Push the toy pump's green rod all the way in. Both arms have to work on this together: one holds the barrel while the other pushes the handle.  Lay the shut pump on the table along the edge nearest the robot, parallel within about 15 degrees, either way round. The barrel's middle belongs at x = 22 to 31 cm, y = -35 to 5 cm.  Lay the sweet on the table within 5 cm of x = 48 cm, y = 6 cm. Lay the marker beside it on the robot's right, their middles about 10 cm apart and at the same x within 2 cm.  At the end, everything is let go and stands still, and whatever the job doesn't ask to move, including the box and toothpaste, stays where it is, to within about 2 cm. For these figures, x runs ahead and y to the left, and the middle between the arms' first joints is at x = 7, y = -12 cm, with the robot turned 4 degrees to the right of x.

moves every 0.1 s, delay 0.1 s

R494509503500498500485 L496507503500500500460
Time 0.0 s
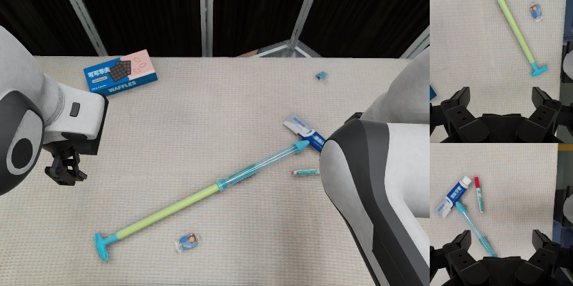C568 R563644293502600498494498400085e555558176 L439644299501600500493500400085e430559182

R487517506500495500485 L492515506500499500460
R473536513500490501486 L482531513500498500460
R460554518500486501500 L474547518499498501460
R450569522499482502500 L465561523498498501466
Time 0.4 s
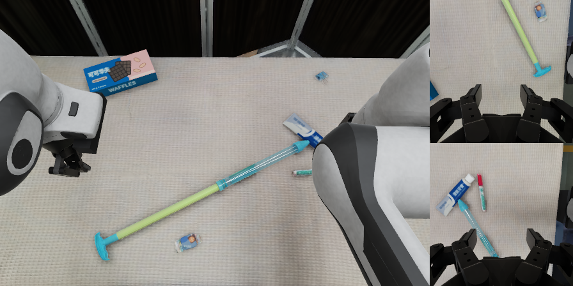C568 R559649296503600501500501400070e555556180 L437648302502600502495503400045e430557185

R445577523498481502500 L459570526497498502475
R444579524497480502500 L457573528496498502487
R445579525497480503500 L457574528496498503500
R445579526497480503500 L459570527496499503500
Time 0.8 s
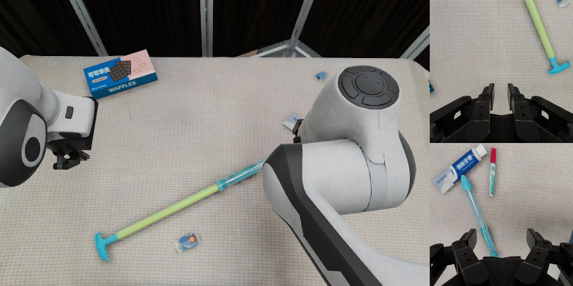C568 R544669302503600503519502402070e556552197 L427666310503600503499503400020e430553201

R445578526497480503500 L461567526497499503500
R450580525496480503500 L468554522497500502500
R454582524496480502500 L473542520497500502500
R467578519497485502500 L482526514497501502500
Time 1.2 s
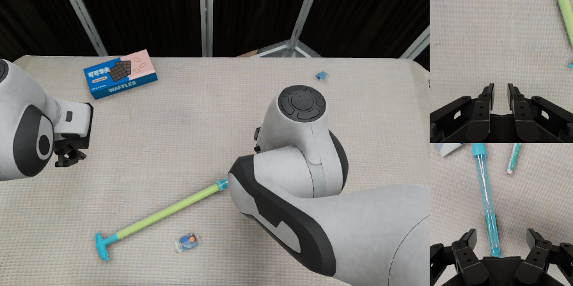C568 R530690308500600502537502407070e553552221 L418683316502600501502501400020e430550220

R479572514497490501500 L488514510
R489557509498494500500 L493507506
R495541507499496500500 L494503503
R498525506 L495503501
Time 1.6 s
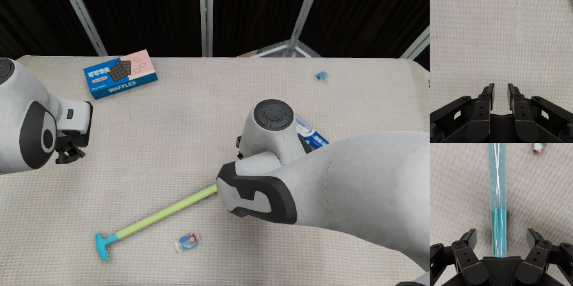C568 R525708311499600500544500410070e550557241 L417686318501600500502500400020e429551227

R499515505 L495503500
R499508504 L495504500
R498506503 L496504500
R498506503 L497503501
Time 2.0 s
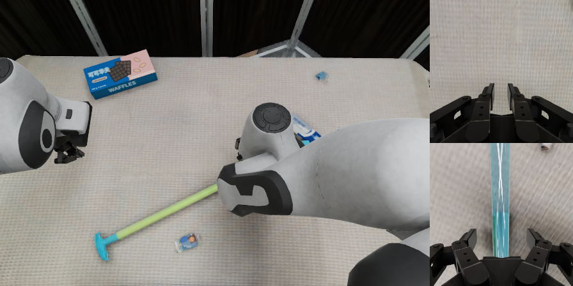C568 R525710311499600500544500410070e549558245 L416686318501600500501500400020e429551227

R498506502 L498502501
R498506502
R498506502
R498506501
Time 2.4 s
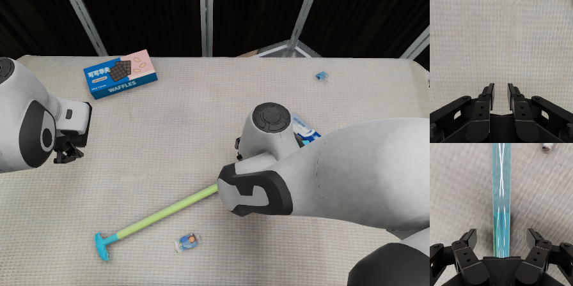C568 R525710312499600500545501411070e549559246 L415687318500600499500499400020e429551228

R499505501
R499504501
hold
hold
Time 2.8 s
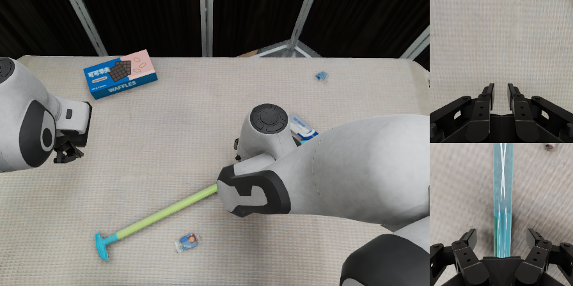C568 R525712312499600500545500411070e549559247 L415687318500600499500499400020e429551228

hold
R500498500
R500498499
R501498499
R501498499
R501498499
R501498499
R501498499
R501503498500501500492
R501507498500501500492
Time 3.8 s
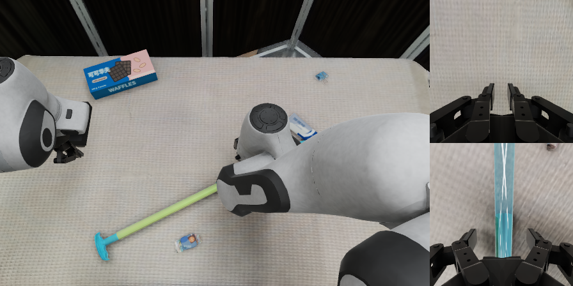C568 R525712312499600500545500411070e549560247 L415686318500600499500499400020e429551228

R501508497500501500485
R501510497500500500492
R501510497500500500460
R500509497500500500460
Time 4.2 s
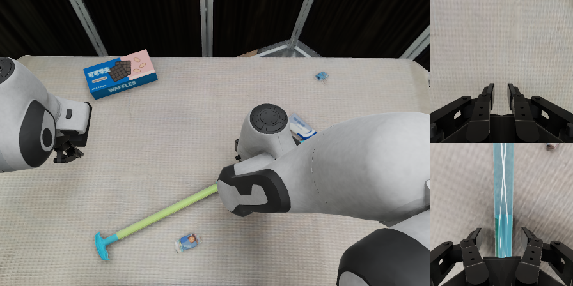C568 R525713312499600500544500410053e549560248 L415686318500600499500499400020e429551228

R500507497500500500460
R500505497500500500462
R500505497500500500476
R500505497500500500477
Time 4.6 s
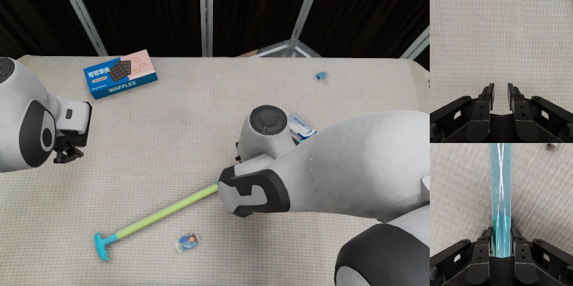C568 R525714312500600500545500410023e549560249 L415686318500600499500499400020e429551228

R500504497499500500477
R500504497
R500494497
R500483497
R500470497499502500490
R500456497499503500490
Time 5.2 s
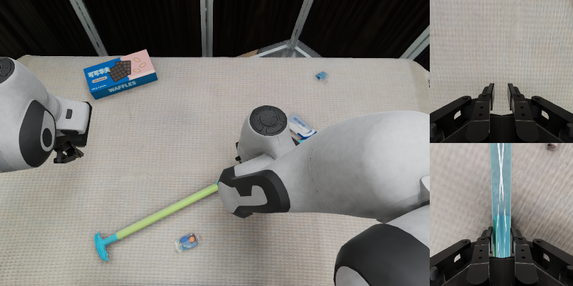C568 R525713312500600500545500411023e549559247 L415686318500600499501499400020e429551228

R501448499500509500490
R502445501500515501490
R508451503500519501490 L500511499
R513459505500521501490 L500523499
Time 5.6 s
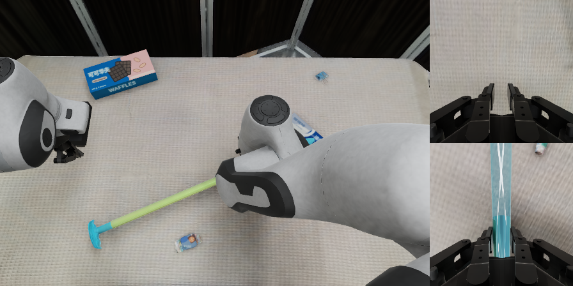C568 R526703313501600500534500406023e550556240 L415686318500600500501500400020e429551229

R519470508500522501490 L499535499
R524479512499523501490 L498544500
R526484514499522502490 L498538502
R525486516499521502490 L498529504
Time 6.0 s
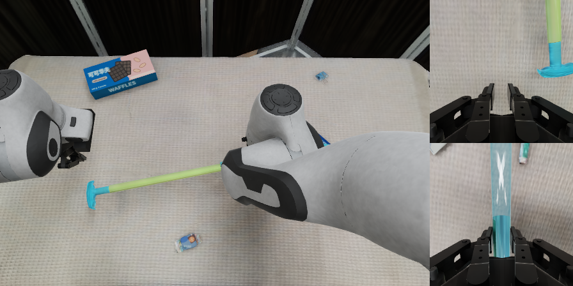C568 R531698316501600501513501401023e552554236 L415694317499600501501501400020e429551232

R516487512499515502490 L498518505
R507489508498509502490 L499510506
R500490505498505502490 L499506507
R497490503498503502490 L499506507
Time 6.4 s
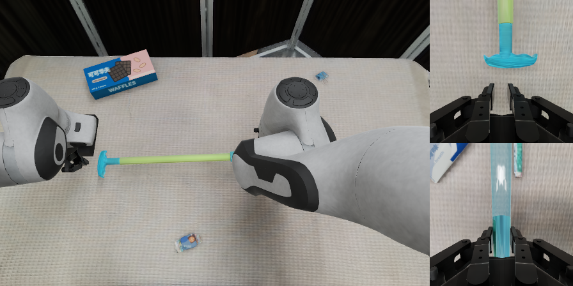C568 R536697318501600502502502400023e553554236 L415697316499600500501500400020e429552237

R497491503498502502490 L499506507
R497491503498501502490 L499507506
R497491503 L499506504
R499493502 L500504502
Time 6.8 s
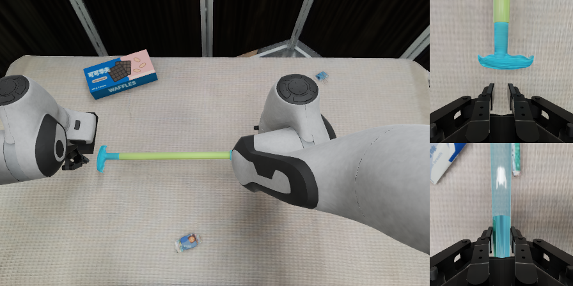C568 R535696319500600500499500400023e553554236 L415698318500600499501499400020e429553238

R501495500
R502497499
R502498498 L501497499
R501498498 L501497499
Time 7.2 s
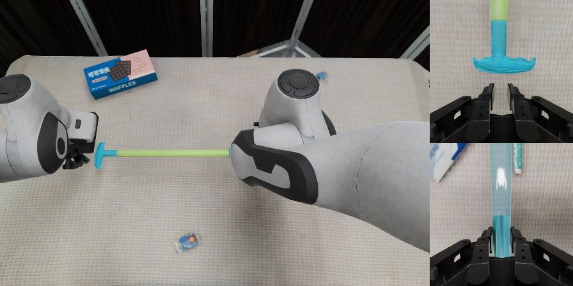C568 R535696320500600500500500400023e553554236 L414699318500600499501499400020e429553240

R501498498 L501497499
R500498498 L501497499
R500499498 L502497498
R500500497 L502497498
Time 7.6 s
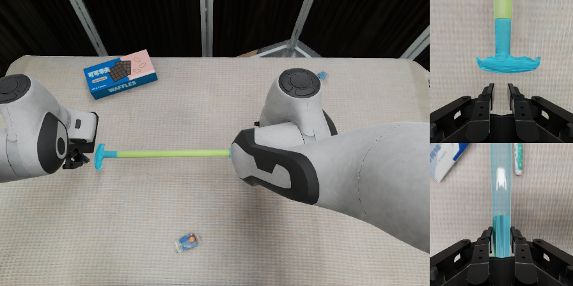C568 R535695320500600500501500400023e553554236 L414699318500600499501499400020e429553240

R500501497 L501497498
R501501497 L501497498
R500501498 L501497498
L501498498
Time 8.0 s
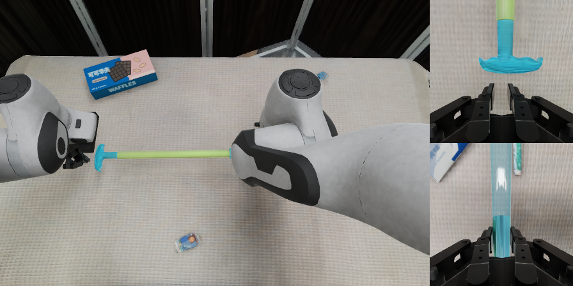C568 R535695319500600499501499400023e553554235 L415698319500600499500499400020e429553240

L501499497
L501500497
L500500497
L500500498
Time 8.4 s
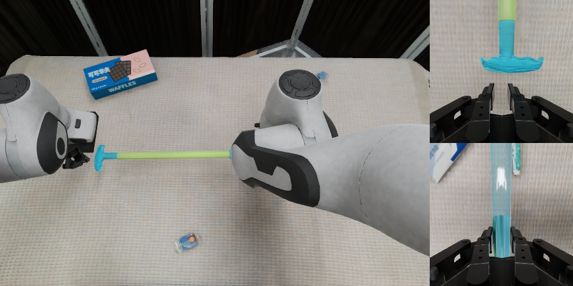C568 R536695319500600499501499400023e553554235 L415698318500600500500500400020e429553240

hold
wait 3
L508503498
L516505496
L529505496
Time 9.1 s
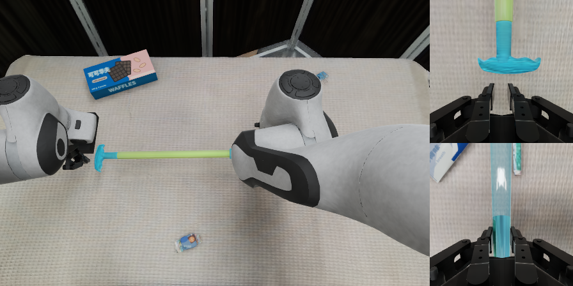C568 R535695319500600500501500400023e553554235 L416698318500600499500499400020e429553239

L539504498
L553502501
L561500502
L567499503
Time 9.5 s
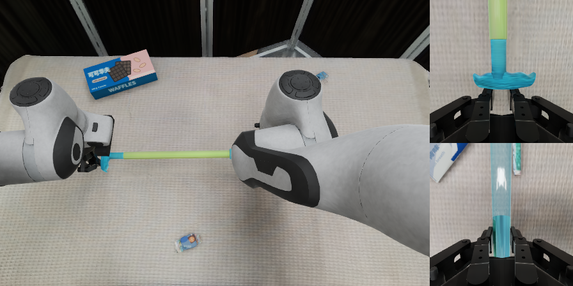C568 R535695319500600500501500400023e553554235 L428699317500600498499498400020e432553239

L570499503
L570499503
L569499503
L569499505
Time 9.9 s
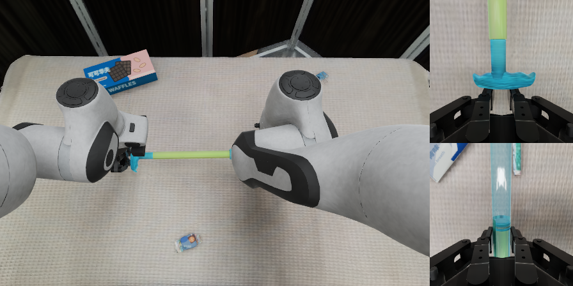C568 R536695319500600500501500400023e553554235 L448699316500600499499499400020e436553239

L569500506
L570501507
L570503507
L560505507
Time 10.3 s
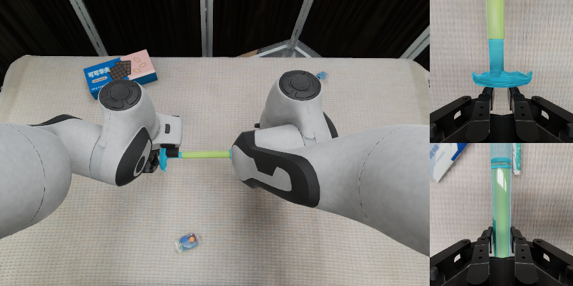C568 R535695319500600500501500400023e553554235 L467697316501600501500501400020e439553238

L549508508
L536509509
L528510509
L519510508
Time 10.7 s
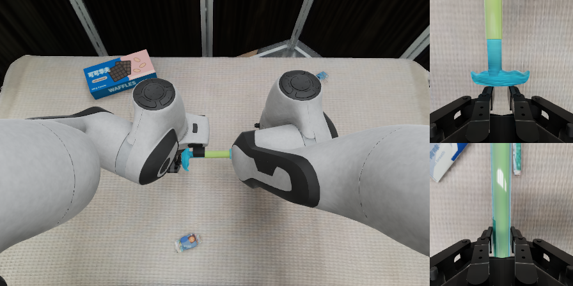C568 R535695319500600500501500400023e553554235 L478696316501600500500500400020e442553240

L514510508
L510510507
L509510507
L509510507
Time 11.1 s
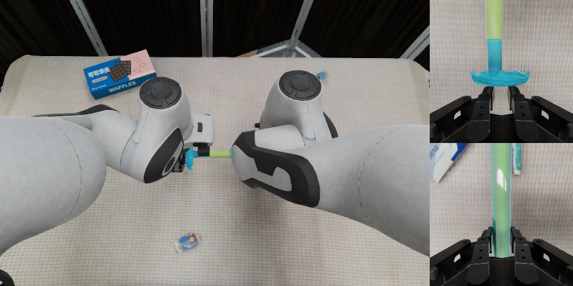C568 R535695319500600500500500400023e553554235 L480696316501600500500500400020e443554241

L509510507
L508510507
L505508506
R498500500 L504506504
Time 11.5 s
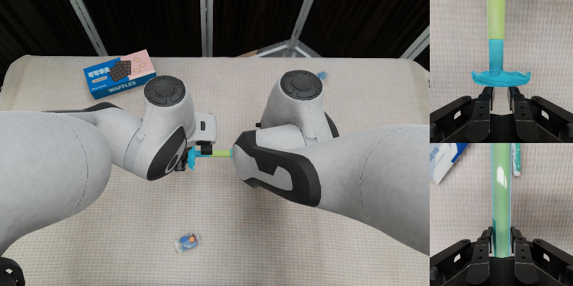C568 R536695319500600500500500400023e553554235 L481698317500600499501499400020e443555243

R496500500 L502503503
R496500500 L501499503
R496500500 L501497503
R496500499 L501496502
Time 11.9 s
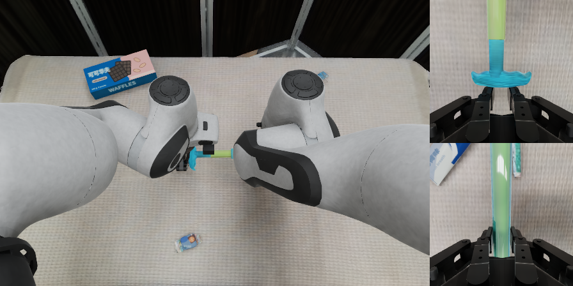C568 R536695319500600500499500400023e553554235 L481700317500600498501498400020e444555245

R496500499 L501496501
R496501498 L502496501
R497501498 L502496501
R497501498 L502496501
R497501498 L502496501
R497501498 L502496501
R497501498 L493495496
R497501498 L484494491
R497501498 L479493468
R499501498 L477491446
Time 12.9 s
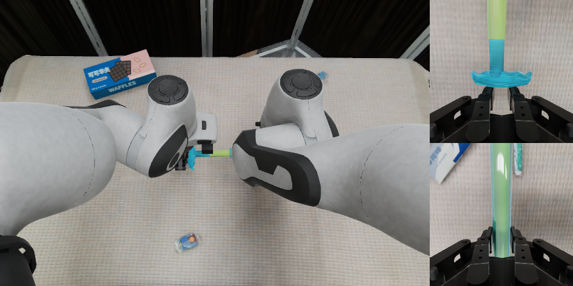C568 R535695319499600500501500400023e553554235 L480700317499600498502498400020e444555243

R502501498 L485491423502497500540
R506501501 L494492406502494501540
R509501502 L502495397502485503540
R509501503 L507499396502478505531
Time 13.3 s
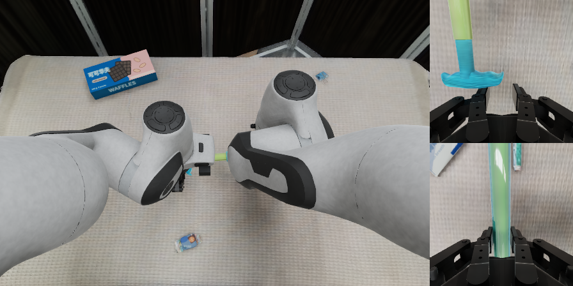C568 R533695318500600499503499400023e553554235 L480701298497600497507498400046e443553234

R508500503 L506507401501473506518
R507500502 L503515409501471507505
R505501502 L496524432501479505500
R502501501 L492532453501487502500
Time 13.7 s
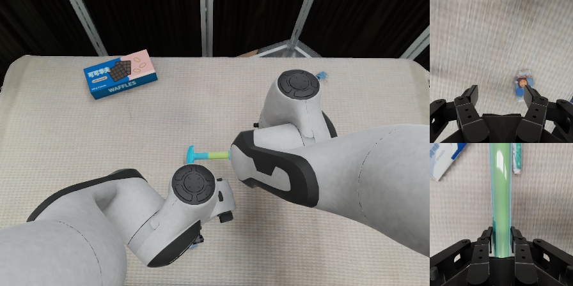C568 R535695319500600500501500400023e553554235 L487705271491600497532500405063e445551225

L487531475500493500500
L485530488498496500500
L484524494497497501500
L485518497497498501500
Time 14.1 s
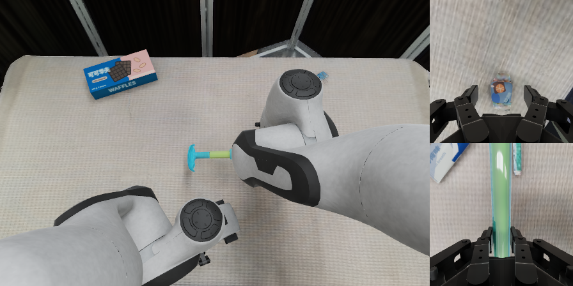C568 R536695319500600500500500400023e553554235 L487712265491600498536501407063e448552230

L487511498
L487505500
L486502501
L485501501
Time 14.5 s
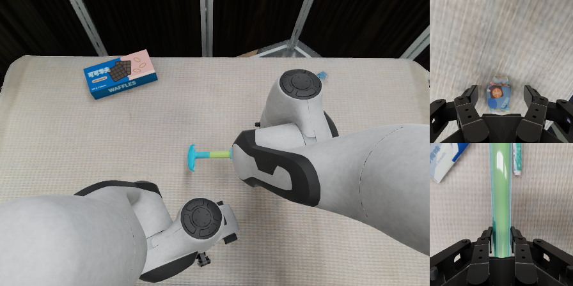C568 R536695319500600500500500400023e553554235 L488715264491600496536499407063e449554236

L484501501
L485501500
L487501498
L491500498
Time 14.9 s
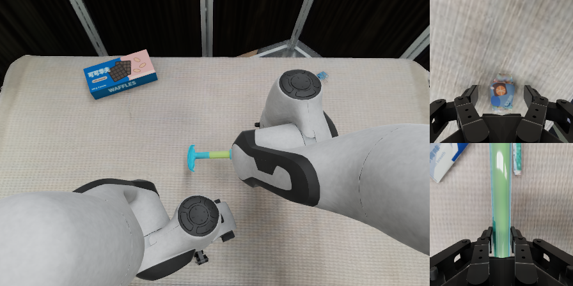C568 R535695319500600500500500400023e553554235 L485715265490599495538499408063e449554237

L495499499
L498498501
L499497502
L500497502
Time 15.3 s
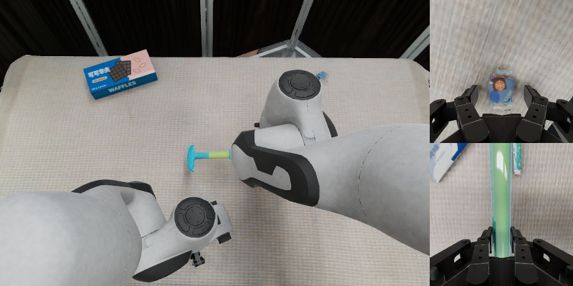C568 R535695319500600500501500400023e553554235 L484716264490599495537499407063e448554237

L499497502
L499497502
L499498501
hold
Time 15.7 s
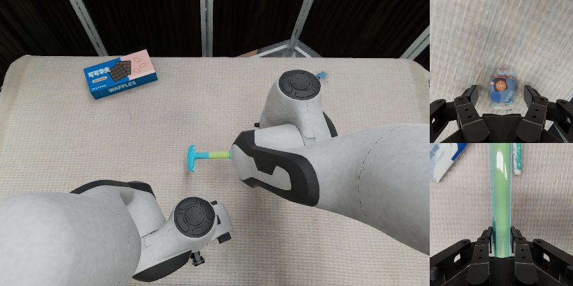C568 R535695319500600500501500400023e553554235 L484715265490599496537499407063e448554236

hold
hold
hold
hold
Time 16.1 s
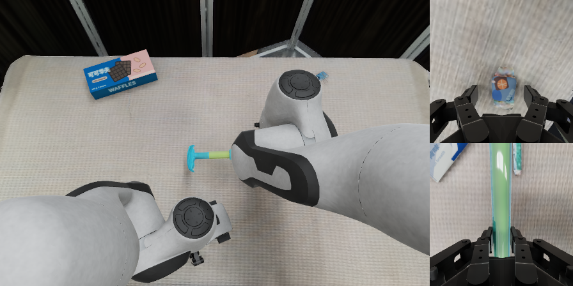C568 R535695319500600500501500400023e553554235 L484715265490599496537500407063e448553235

hold
L502501499500500500490
L502501498500500500490
L503501498500500500480
L503501498500500500488
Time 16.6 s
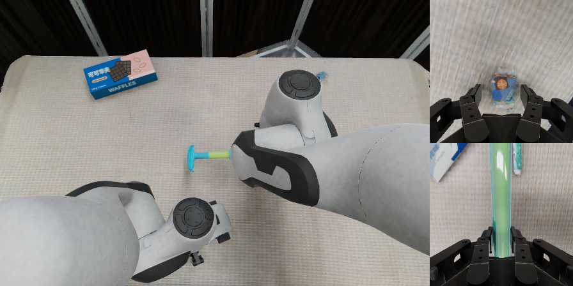C568 R535695319500600500501500400023e553554235 L484715265490599496537500407054e448553235

L503501498500500500480
L503502498500500500490
L503501498500500500460
L503501498500499500466
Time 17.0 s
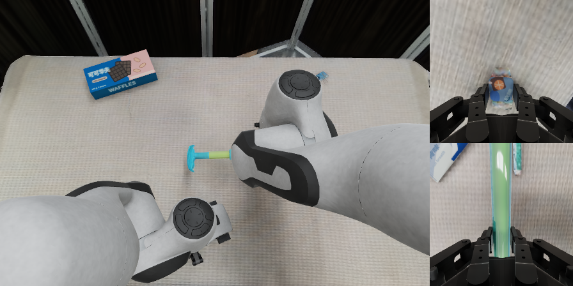C568 R535695319500600500501500400023e553554235 L484715265490599496536500407034e448553235

L503501498500499500466
L503502498500499500472
L503492498499499500472
L502482498499499500472
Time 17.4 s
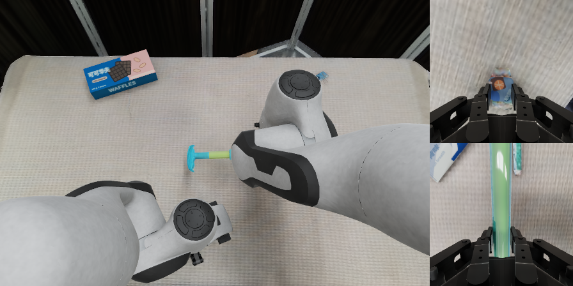C568 R535695319500600500501500400023e553554235 L484715264490599497537500407028e448553233

L501472499
L498463502
L497468503502502500490
L497476503503502500490
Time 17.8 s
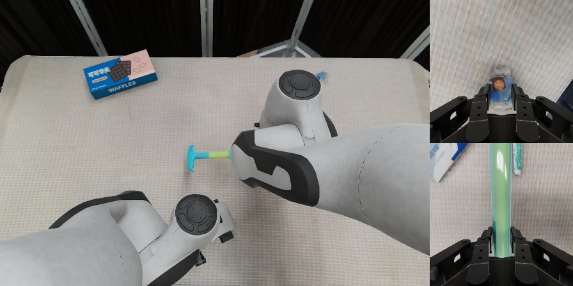C568 R535695319500600500501500400023e553554235 L486709264490599494539499408028e447552226

L496486501
L494494498
L495498497
L496498497
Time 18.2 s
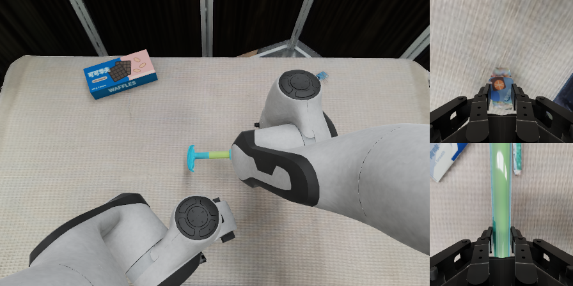C568 R535695319500600500501500400023e553554235 L485706265490599497538501407028e444551218

L497497498
L499497499
L499497500
L500498501
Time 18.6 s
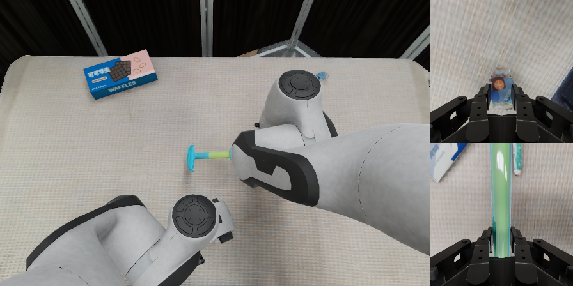C568 R535695319500600500501500400023e553554235 L485706264490599496537500407028e444551217

L499499501
L500500500
hold
hold
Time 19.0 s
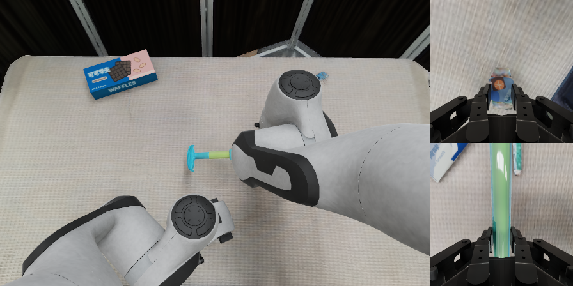C568 R535695319500600500501500400023e553554235 L484705264490599497537500407028e443551217

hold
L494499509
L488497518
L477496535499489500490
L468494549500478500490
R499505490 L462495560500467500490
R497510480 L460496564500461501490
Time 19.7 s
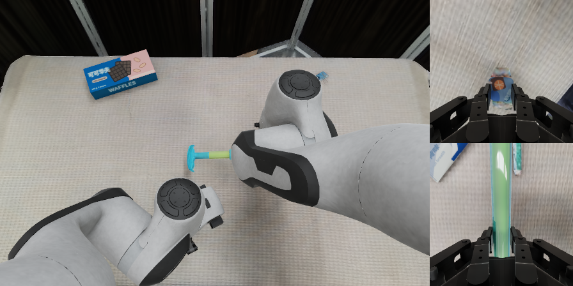C568 R535695319500600500501500400023e553554235 L477704274493600495552499415028e442551218

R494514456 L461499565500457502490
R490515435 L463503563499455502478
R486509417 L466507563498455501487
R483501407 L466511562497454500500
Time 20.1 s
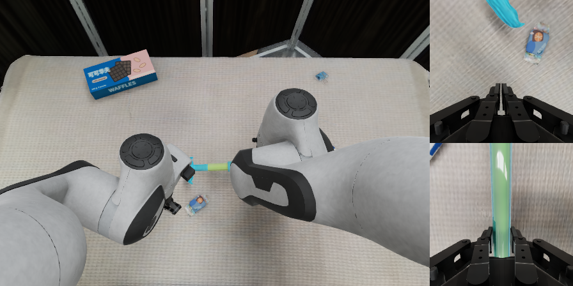C568 R533701306500600498501498400023e552553232 L465700292495600494584501445001e441551223

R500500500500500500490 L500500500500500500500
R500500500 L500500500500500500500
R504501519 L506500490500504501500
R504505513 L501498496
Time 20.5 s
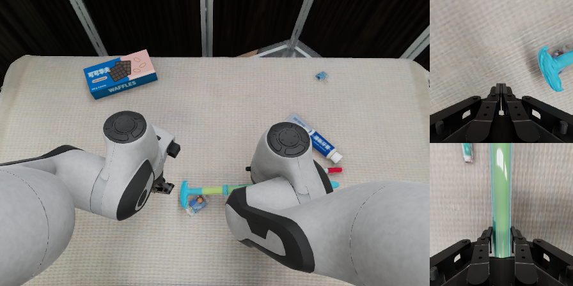C568 R531701298500600500501500400023e552552226 L463700296497600493589499454001e440551228

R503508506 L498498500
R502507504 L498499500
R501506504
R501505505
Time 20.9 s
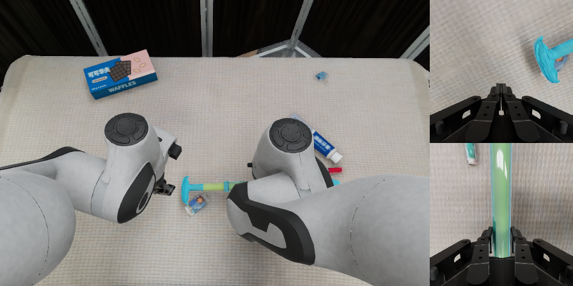C568 R532701299500600499500499400023e552552227 L463700296497600494589500454001e440551226

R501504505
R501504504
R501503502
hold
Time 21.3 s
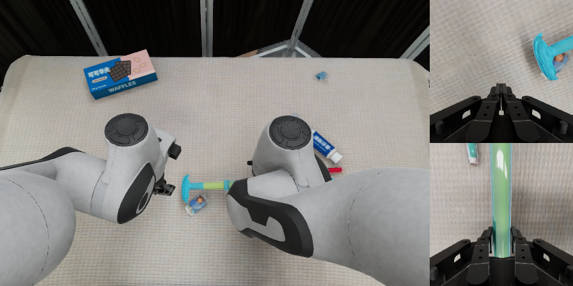C568 R532703300500600498501498400023e552553229 L463700295497600493590500456001e440551226

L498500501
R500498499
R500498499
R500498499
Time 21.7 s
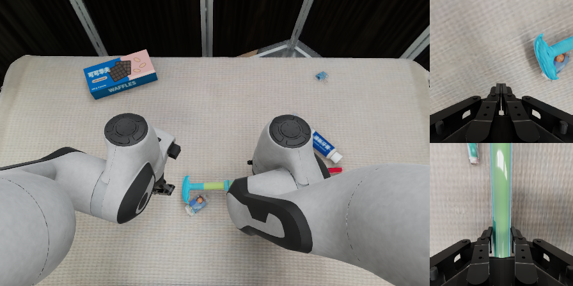C568 R532703300500600498501498400023e552553230 L462700296497600493590500456001e440551226

R500498499
R500498499
R496497491 L496498502501504500499
R492496482 L492497503501506500499
R482495464 L485494505502511499499
R474494447 L478491507503515499499
R460493435 L470487509504520498540
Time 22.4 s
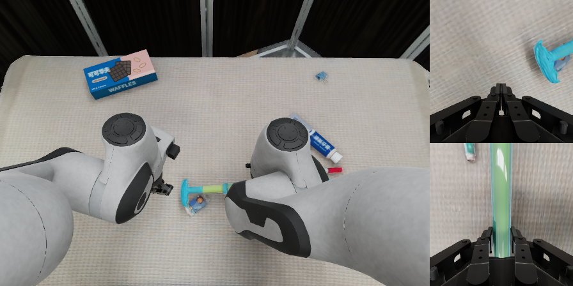C568 R530704297500600497503497400023e551553228 L461699296497600494587500452001e440551225

R451492430501503500490 L465485510504522498540
R442492435501504500490 L466485510504522497540
R438492442502504500490 L468486509504521497539
R439503451502504500490 L475489507503518498526
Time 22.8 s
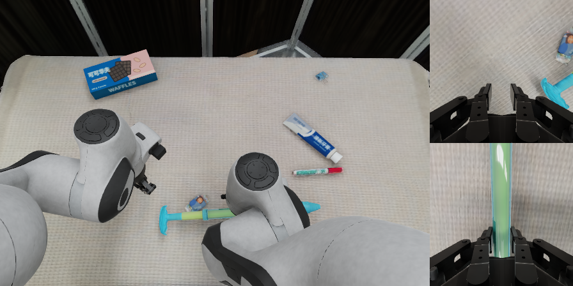C568 R513703277501600497505497400023e548551219 L451694299499600499575500433040e438550219

R442515458501505500490 L481491505502515498513
R461528470500505501490 L489495502501510499500
R476539480499504501490 L494498501500506499500
R489539488497504501490 L497500500500504500500
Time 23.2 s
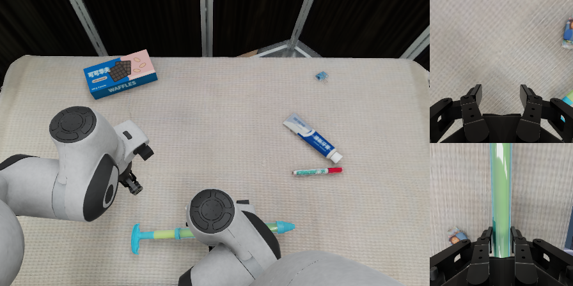C568 R499706268501600502505502400023e544552221 L447692301500600501568501426053e436550216

R495535493496505501490 L498500500500503500500
R497525497496505501490 L498500500
R496516500497504500490 L498500500
R495509499498504499490 L498500500
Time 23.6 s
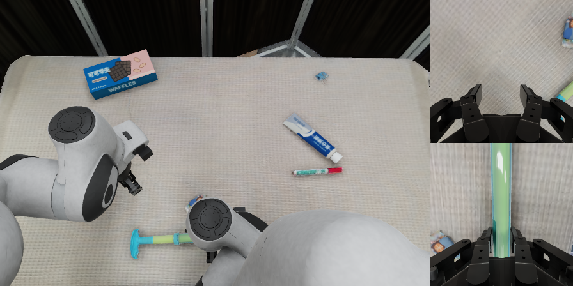C568 R499714267500600499504499400023e541555232 L447692301500600501567501426053e436550216

R495506497498504499490 L498500500
R500500500500500500490 L500500500500500500500
L500500500
hold
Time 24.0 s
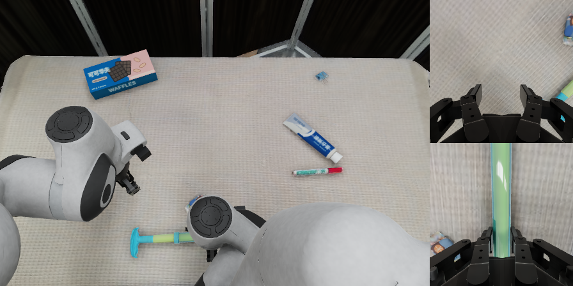C568 R499714268500600499505499400023e541555233 L446692301500600501566501425053e436550216

hold
R500500500500500500527
R500500500500500500527
R500499500500500500527
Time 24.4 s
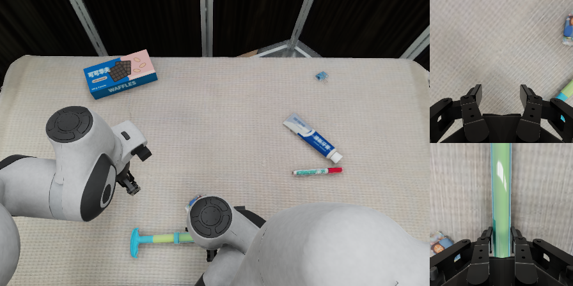C568 R499714268500600499505499400032e541555233 L446692301500600501566501425053e436550216

R500499500500500500519
R500488500500500500507
R500477500
R509455504500500499506
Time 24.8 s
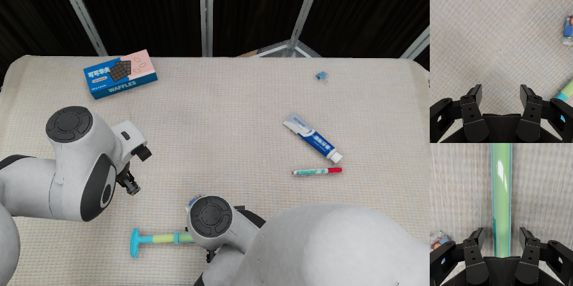C568 R498713268498600498505498400050e542554229 L446692301500600501566501425053e436550216

R519437509501500498506
R540440521502500498506
R557451532504500499500
R572473536 L510503497500501500511
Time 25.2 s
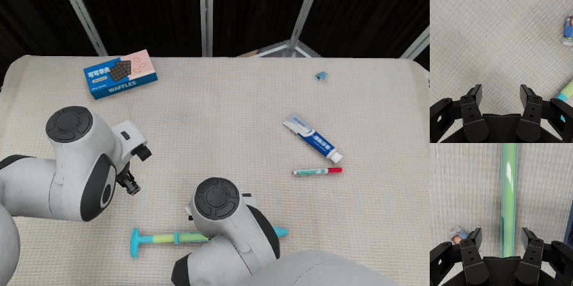C568 R504698275500600499507499400056e546551214 L446692301500600501566501425053e436550216

R581493537 L521505495500502500511
R583505536 L542511490500504500511
R580510537 L560516486500505500500
R575511539 L576522483500507500500
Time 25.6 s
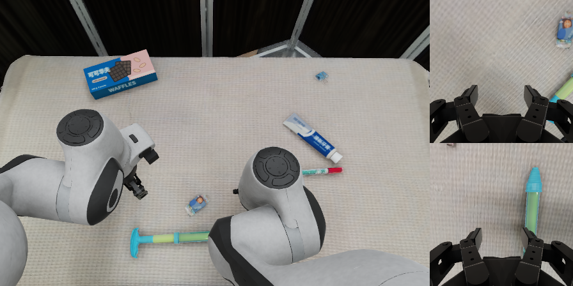C568 R530695287500600502506502400056e551550209 L454693298499600501564502423064e437550216

R571513541 L584527481499507499500
R568514545498499501500 L586535481498507498500
R568515548498499501500 L586541483496506497500
R566522548498499501500 L569547490496504497500
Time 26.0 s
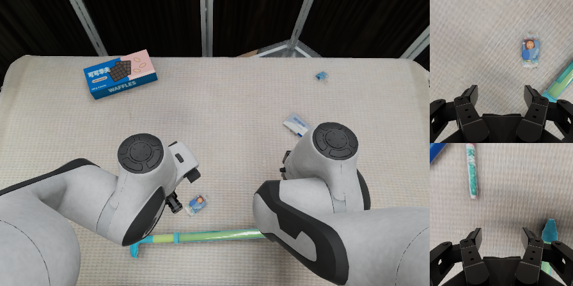C568 R553696299501600502506502400056e555551219 L476698291497600504558505418064e441551222

R565529548 L554553496495502497500
R548542537 L535549500495500496500
R531551526497499501500 L522544502494499496500
R512550515497499501500 L514533504495499496500
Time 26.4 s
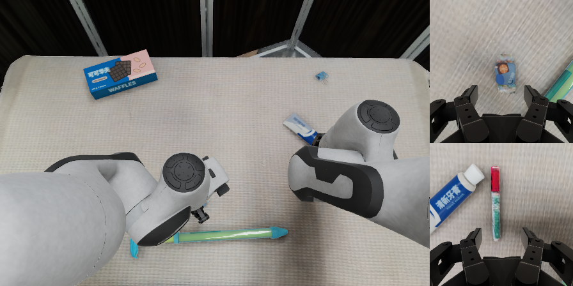C568 R572703310500600502506502400056e561554234 L487709288498600503556504417064e445553237

R501542508 L510523506497499497500
R497529505 L510515506
R498517504 L510510505
R498508504 L510508505
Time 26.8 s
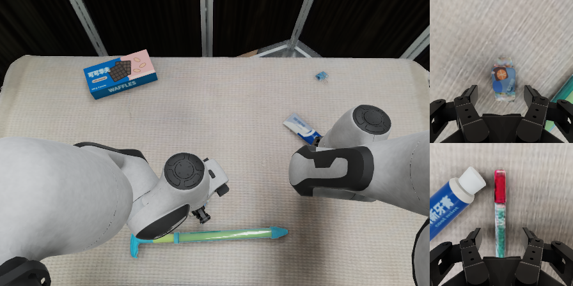C568 R572713311499600500507500400056e564559246 L487713288499600501556502417064e446556245

R499504503 L510508504
R499502503 L509508505
R498503502 L509508505
R498503502 L508508504
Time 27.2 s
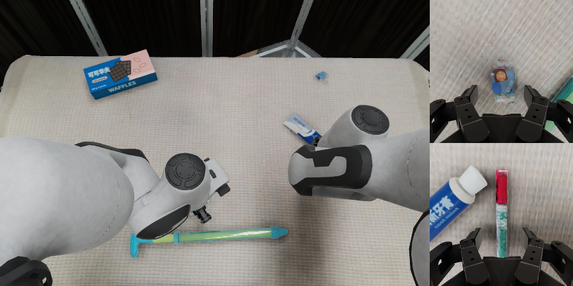C568 R572713312499600500507500400056e564559247 L488713289499600502556502417064e447556246

R498503501 L506508502
R498503501 L503506501
R498503501 L501503500
R499503501
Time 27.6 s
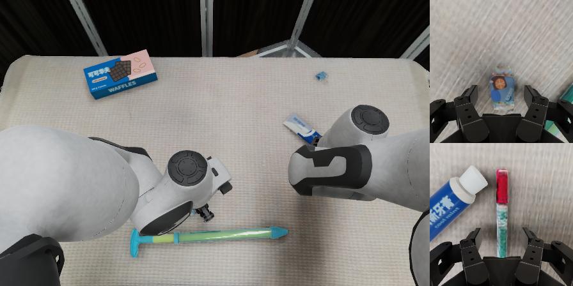C568 R572714312500600500507500400056e564559247 L489716289501600500557499417064e448558249

R499502501 L499498500
L499497500
L498497500
L498497500
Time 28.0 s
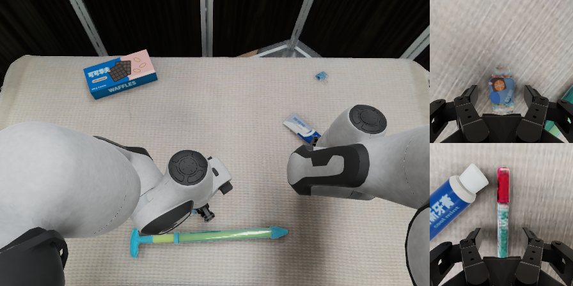C568 R572714312500600500508500400056e564560248 L490716289501600500556499417064e448558250

L498497500
L498497500
L498497500
L499497500
R500500499500501500480 L500497500500500501489
R500500498500501500480 L501498500500500501489
R501500498500501500467 L502498500500500501479
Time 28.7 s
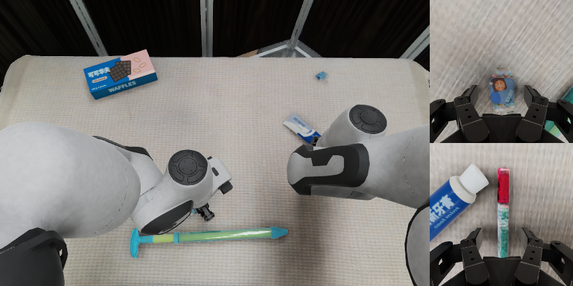C568 R572714312500600500507500400040e564560248 L490716290501600500556499417054e448558250

R501500497500500500482 L502499499500500501489
R501501497500500500464 L502499499500500501481
R500501497500500500478 L501499500500500501490
R500501497500500500479 L501499500500500501460
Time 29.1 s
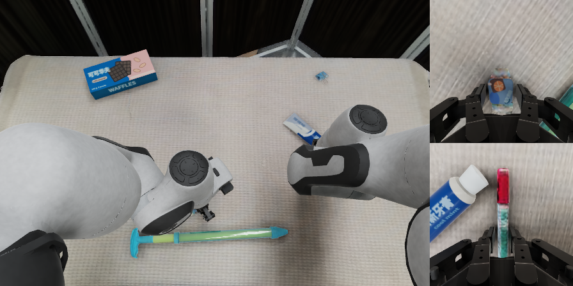C568 R572714312500600500507500400015e564560248 L490716289501600500556500417035e448558250

R500501497500500500485 L500499501500500501465
R500501497500500500485 L500499501500500501466
R500501497500500500485 L500500499499500501472
R500491497 L500491499499500500472
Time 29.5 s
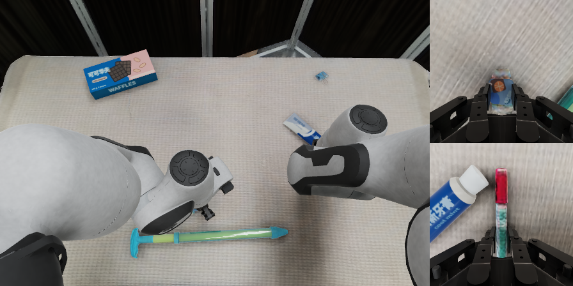C568 R572714312500600500507500400015e564560248 L490715290500600500556500417028e448557248

R500481497 L500481500499500500472
R500471497 L500471500
R500461496 L498464501
R500464496 L495471501
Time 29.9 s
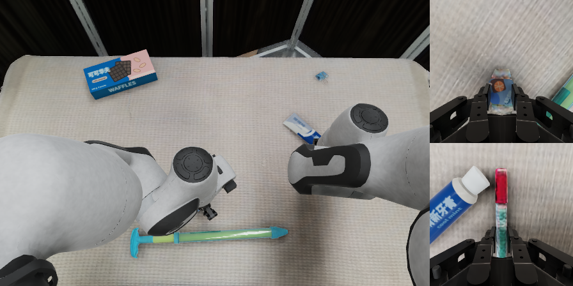C568 R572712313500600500507500400015e563559246 L492710290500600499557499418028e447556244

R499472495 L493482500
R498481493 L492492497
R498489492 L492500495
R497492492 L493503495
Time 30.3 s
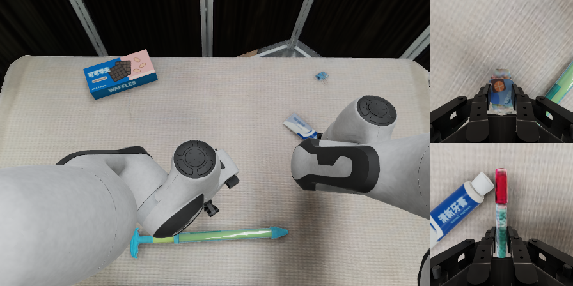C568 R573706314501600501507501400015e562556241 L492705291499600501556501417028e446553236

R498493493 L494503496
R498492495 L495502498
R498492497 L498501499
R498494498
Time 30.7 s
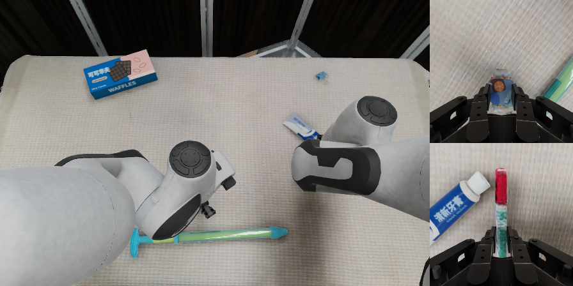C568 R572705312500600500507499400015e562556239 L490706289499600499556499417028e446553236

R499497499 L502499501
L502499501
R502502500
R502503500
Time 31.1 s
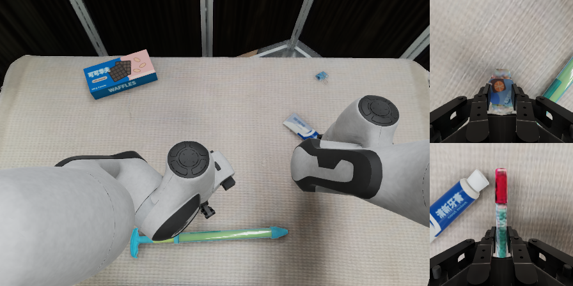C568 R571704312500600500506500400015e562555237 L490706289500600499556499417028e446553236

R502503501
R501502501
R500502502
R499502502
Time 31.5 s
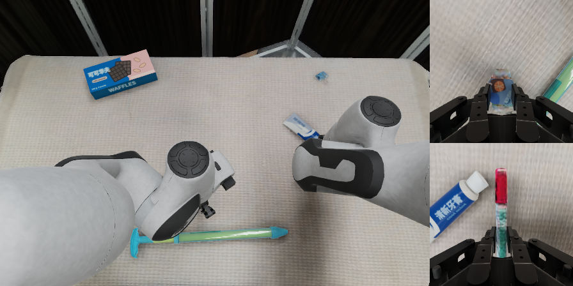C568 R572704311500600500507500400015e562555237 L490705290500600499556499417028e446553236

R499502502
R500502502
R500502502
R500502502
R500502502 L490498506
R500502502 L481496512
R500502502 L465495522500489500490
R500502502 L453495530500477501490
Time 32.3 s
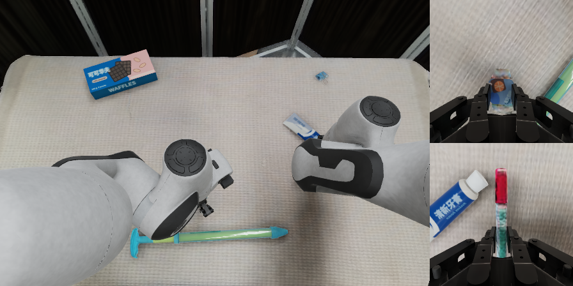C568 R572704311500600499507500400015e562555237 L487705292501600500558499418028e445553236

R500501503 L446496534500466501490
R500500503 L444498534499459501490
R500500503 L446499532499455501490
L449500532498453501490
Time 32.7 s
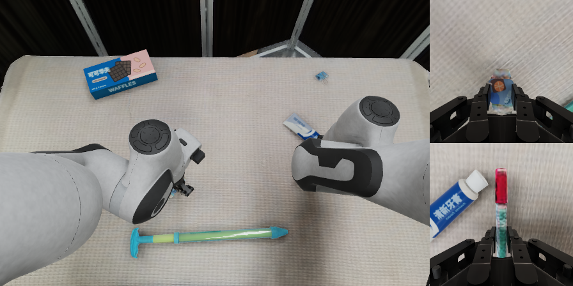C568 R572704312500600499507499400015e562555238 L471704302501600501583500444028e441552236

L451503534498453501490
L451505536498453501490
L459519532498463501490
L466533528497473501490
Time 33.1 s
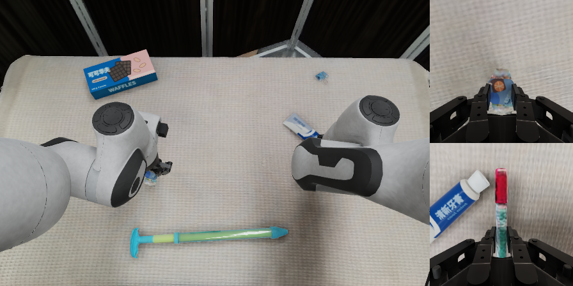C568 R572704312500600500507500400015e562555238 L456702311501600503599500487028e438553239

R493498499 L481539519497484500490
R486497499 L493541513497491500490
R472494499500497500490 L499535509497496500490
R459491499500494500490 L502526508497498500490
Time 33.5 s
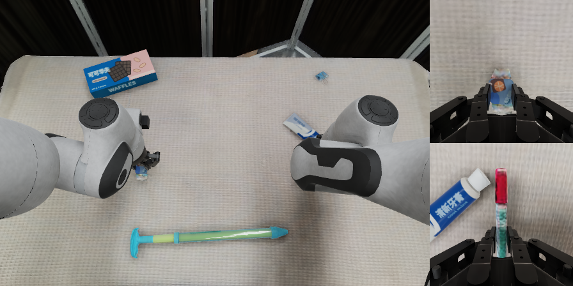C568 R570704312500600500509500400015e561555238 L450709314501600502600499500028e436555247

R444489498500486500490 L502518508
R436486497500478500490 L501513508
R432485496500473500490 L500510508499499501519
R433485495500470499490 L500510507499499501519
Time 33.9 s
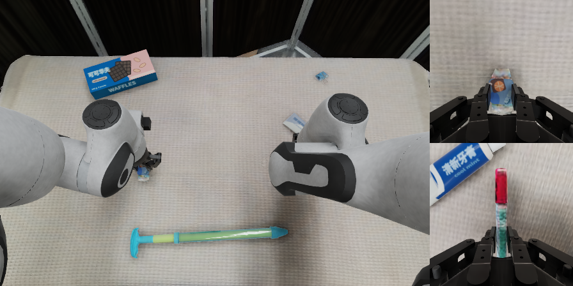C568 R552704313499600500527501404015e557555238 L451711315501600501600499500028e435557251

R436486494500468499490 L500510506499499501519
R438488494499468499490 L500510505499499501514
R440490495499467498490 L500499504
R440492496499467498490 L501486502
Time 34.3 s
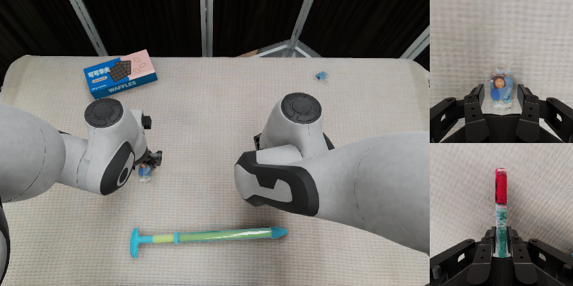C568 R531702313498600500556502417015e553555237 L451713316500600500600500501047e435557251

R440494497500466498490 L493463498
R440497498499466497490 L485443492
R440500499499466497490 L464435482
R440502501499466497490 L445434473
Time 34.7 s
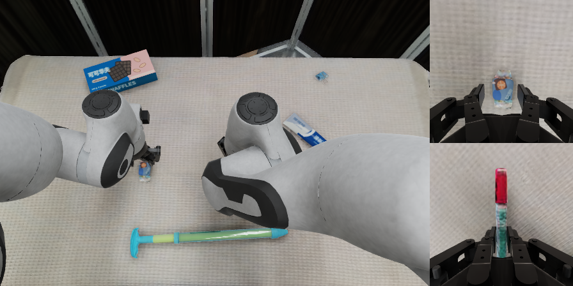C568 R511700311497600501580503439015e548556239 L448705318500600499600500502047e435555245

R439502502499466497490 L431442463
R439503502499466497490 L424452455
R440504503499466497490 L428460454
R440506503500466497490 L434464455
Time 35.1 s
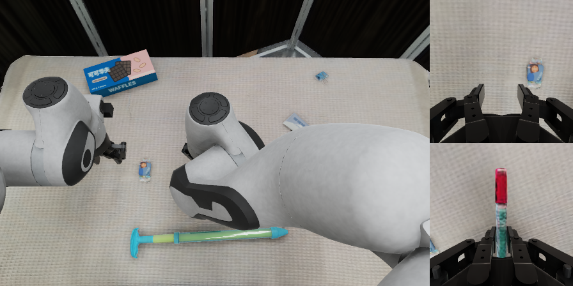C568 R491700311497600500595503469015e544559244 L426691311499600499600501502047e434551226

R450517504500469497490 L450470462
R460528504500473496490 L463475468
R478533504500482496490 L481483476
R491534505500489496490 L494489482
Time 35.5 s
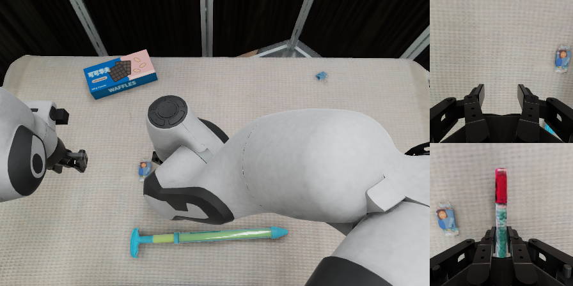C568 R475705310497600499600503495015e540564252 L411684305500600500600500504047e434550215

R500527507500494497490 L501494485500503500500
R504519509502496498490 L503495486500503500500
R505511509502497498490 L503496487500503500500
R504505508503497498490 L503495487500503500500
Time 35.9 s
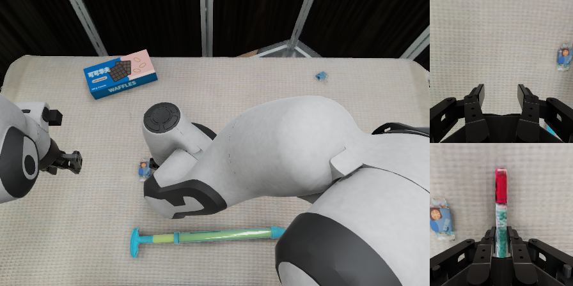C568 R475713311498600497600502498015e537569258 L410684304500600500600500503047e434550213

R504501506503497497490 L503495489
R503499505503497497490 L502494492
R504499505503497497490 L501494496
R504499505503498497490 L500495499
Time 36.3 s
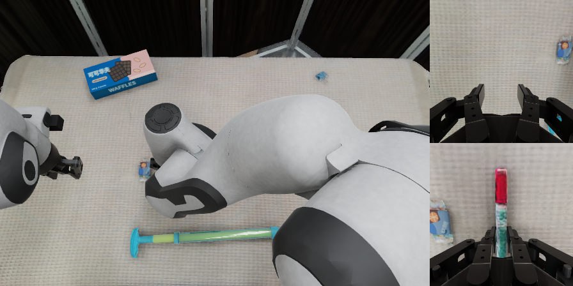C568 R475714311498600497600502498015e537569259 L411683301500600499600500501047e435551210

R504499506503498497490 L500498501
R504499504502499498490 L500500502
R502498502 L500502502
R501498500 L501503502
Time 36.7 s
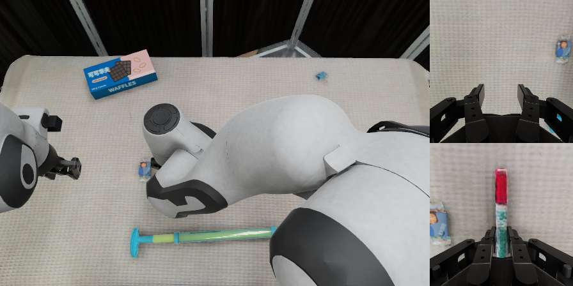C568 R475714312499600499600501501015e537569259 L411682301500600500600500501047e436551207

L501503502
L501503502
L500503502
R501499500 L500503502
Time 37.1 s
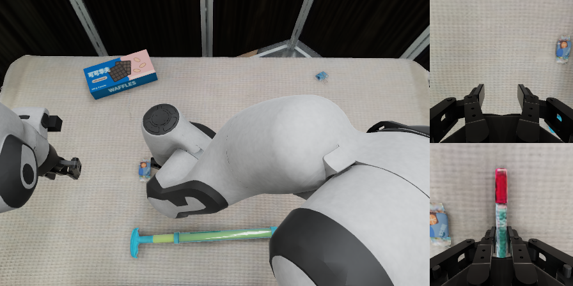C568 R475714312499600499600501500015e537569259 L411682301500600500600500501047e436551208

R502499500 L500503502
R502499500 L500502502
R502499500 L500502503
L500501503
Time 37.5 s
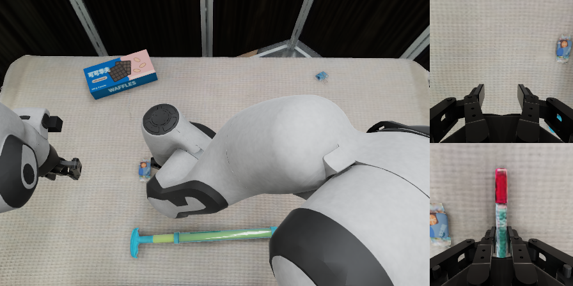C568 R475714312500600499600500500015e537569259 L411683300500600500600500501047e436551208

L500500504
L500499504
L500499504
L500499502
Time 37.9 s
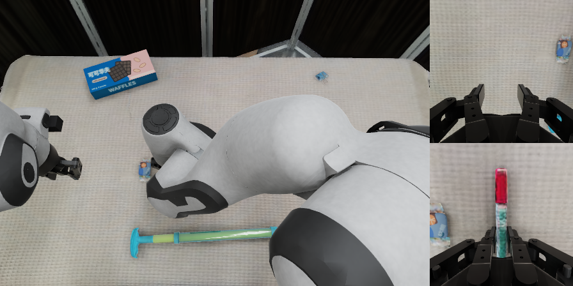C568 R476714312500600499600500500015e537569259 L411683301500600500600500501047e436551209

hold
hold
R500498500500500500525
R500498499500500500525
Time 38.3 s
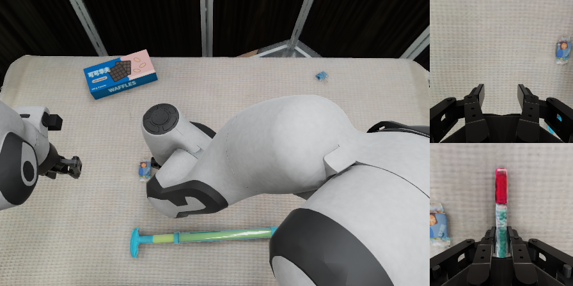C568 R476714312500600499600500500015e537569258 L411682301500600500600500501047e436551209

R500499499500500500525
R500499499500500500516
R500492499
R500484498
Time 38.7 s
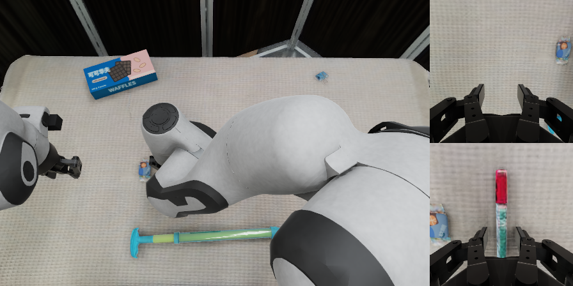C568 R476713313500600500600500500040e537568257 L411682301500600500600500501047e436551209

R500467498
R499453497
R499442496
R500438495
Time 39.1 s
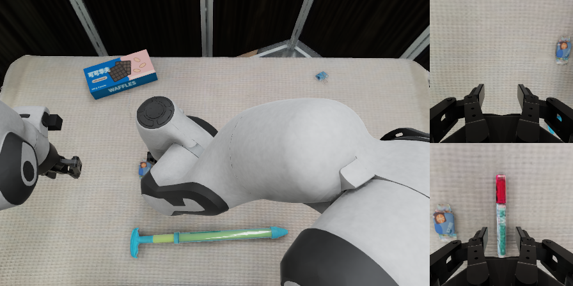C568 R475703314502600501600498499040e539564252 L411682301500600500600500501047e436551209

R502447494
R503459494498498502500
R503479493498498502500
R502493493497498502500
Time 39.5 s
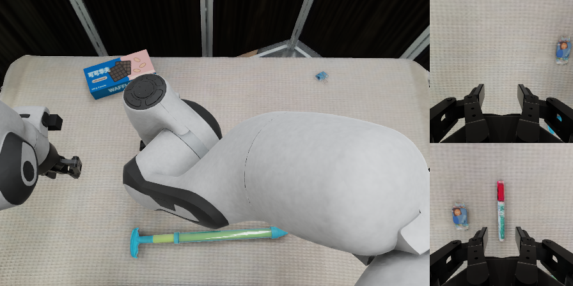C568 R475687314502600502600498498040e541559243 L411682301500600500600500501047e436551209

R501503492497498503500
R500506492497498503500
R500506492497498503500
R499505493497498503500
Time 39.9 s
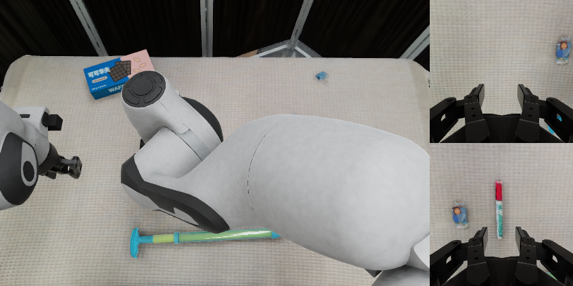C568 R476687313503600501600497499040e542558241 L411683301500600500600500501047e436551209

R498503496498498503500
R498502498499499502500
R498501500
R498501500
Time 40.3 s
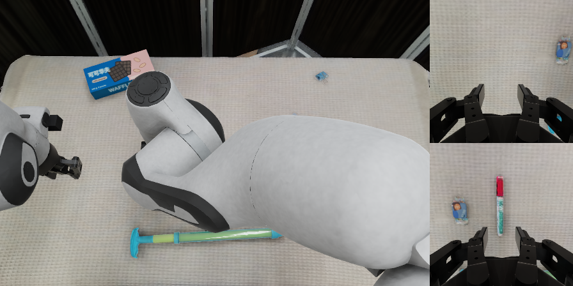C568 R476688312501600499600499500040e542558241 L411683301500600500600500501047e436551209

hold
hold
hold
hold
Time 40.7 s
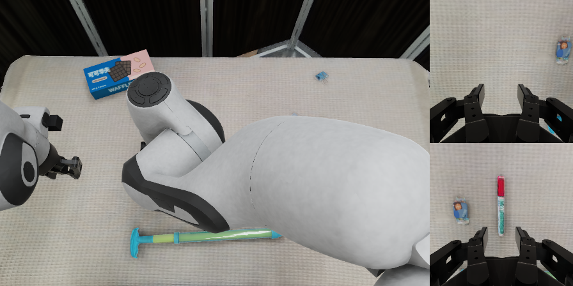C568 R476688312500600500600500500040e542558241 L411683301500600500600500501047e436551209

hold
hold
hold
hold
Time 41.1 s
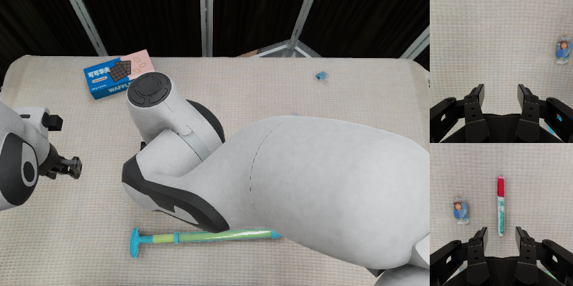C568 R476688312500600500600500500040e542558241 L411683301500600500600500501047e436551209

hold
hold
hold
hold
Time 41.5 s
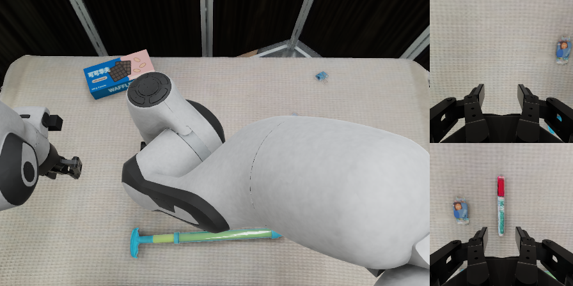C568 R476688312500600500600500500040e542558241 L411683301500600500600500501047e436551209

hold
hold
hold
hold
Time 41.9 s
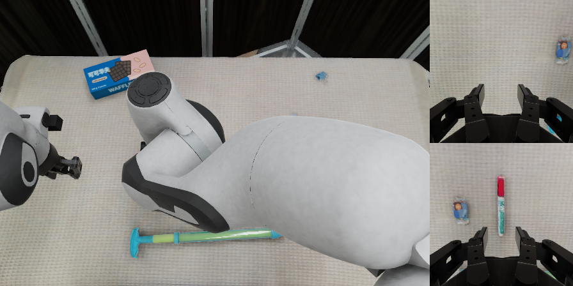C568 R476688312500600500600500500040e542558241 L411683301500600500600500501047e436551209

done
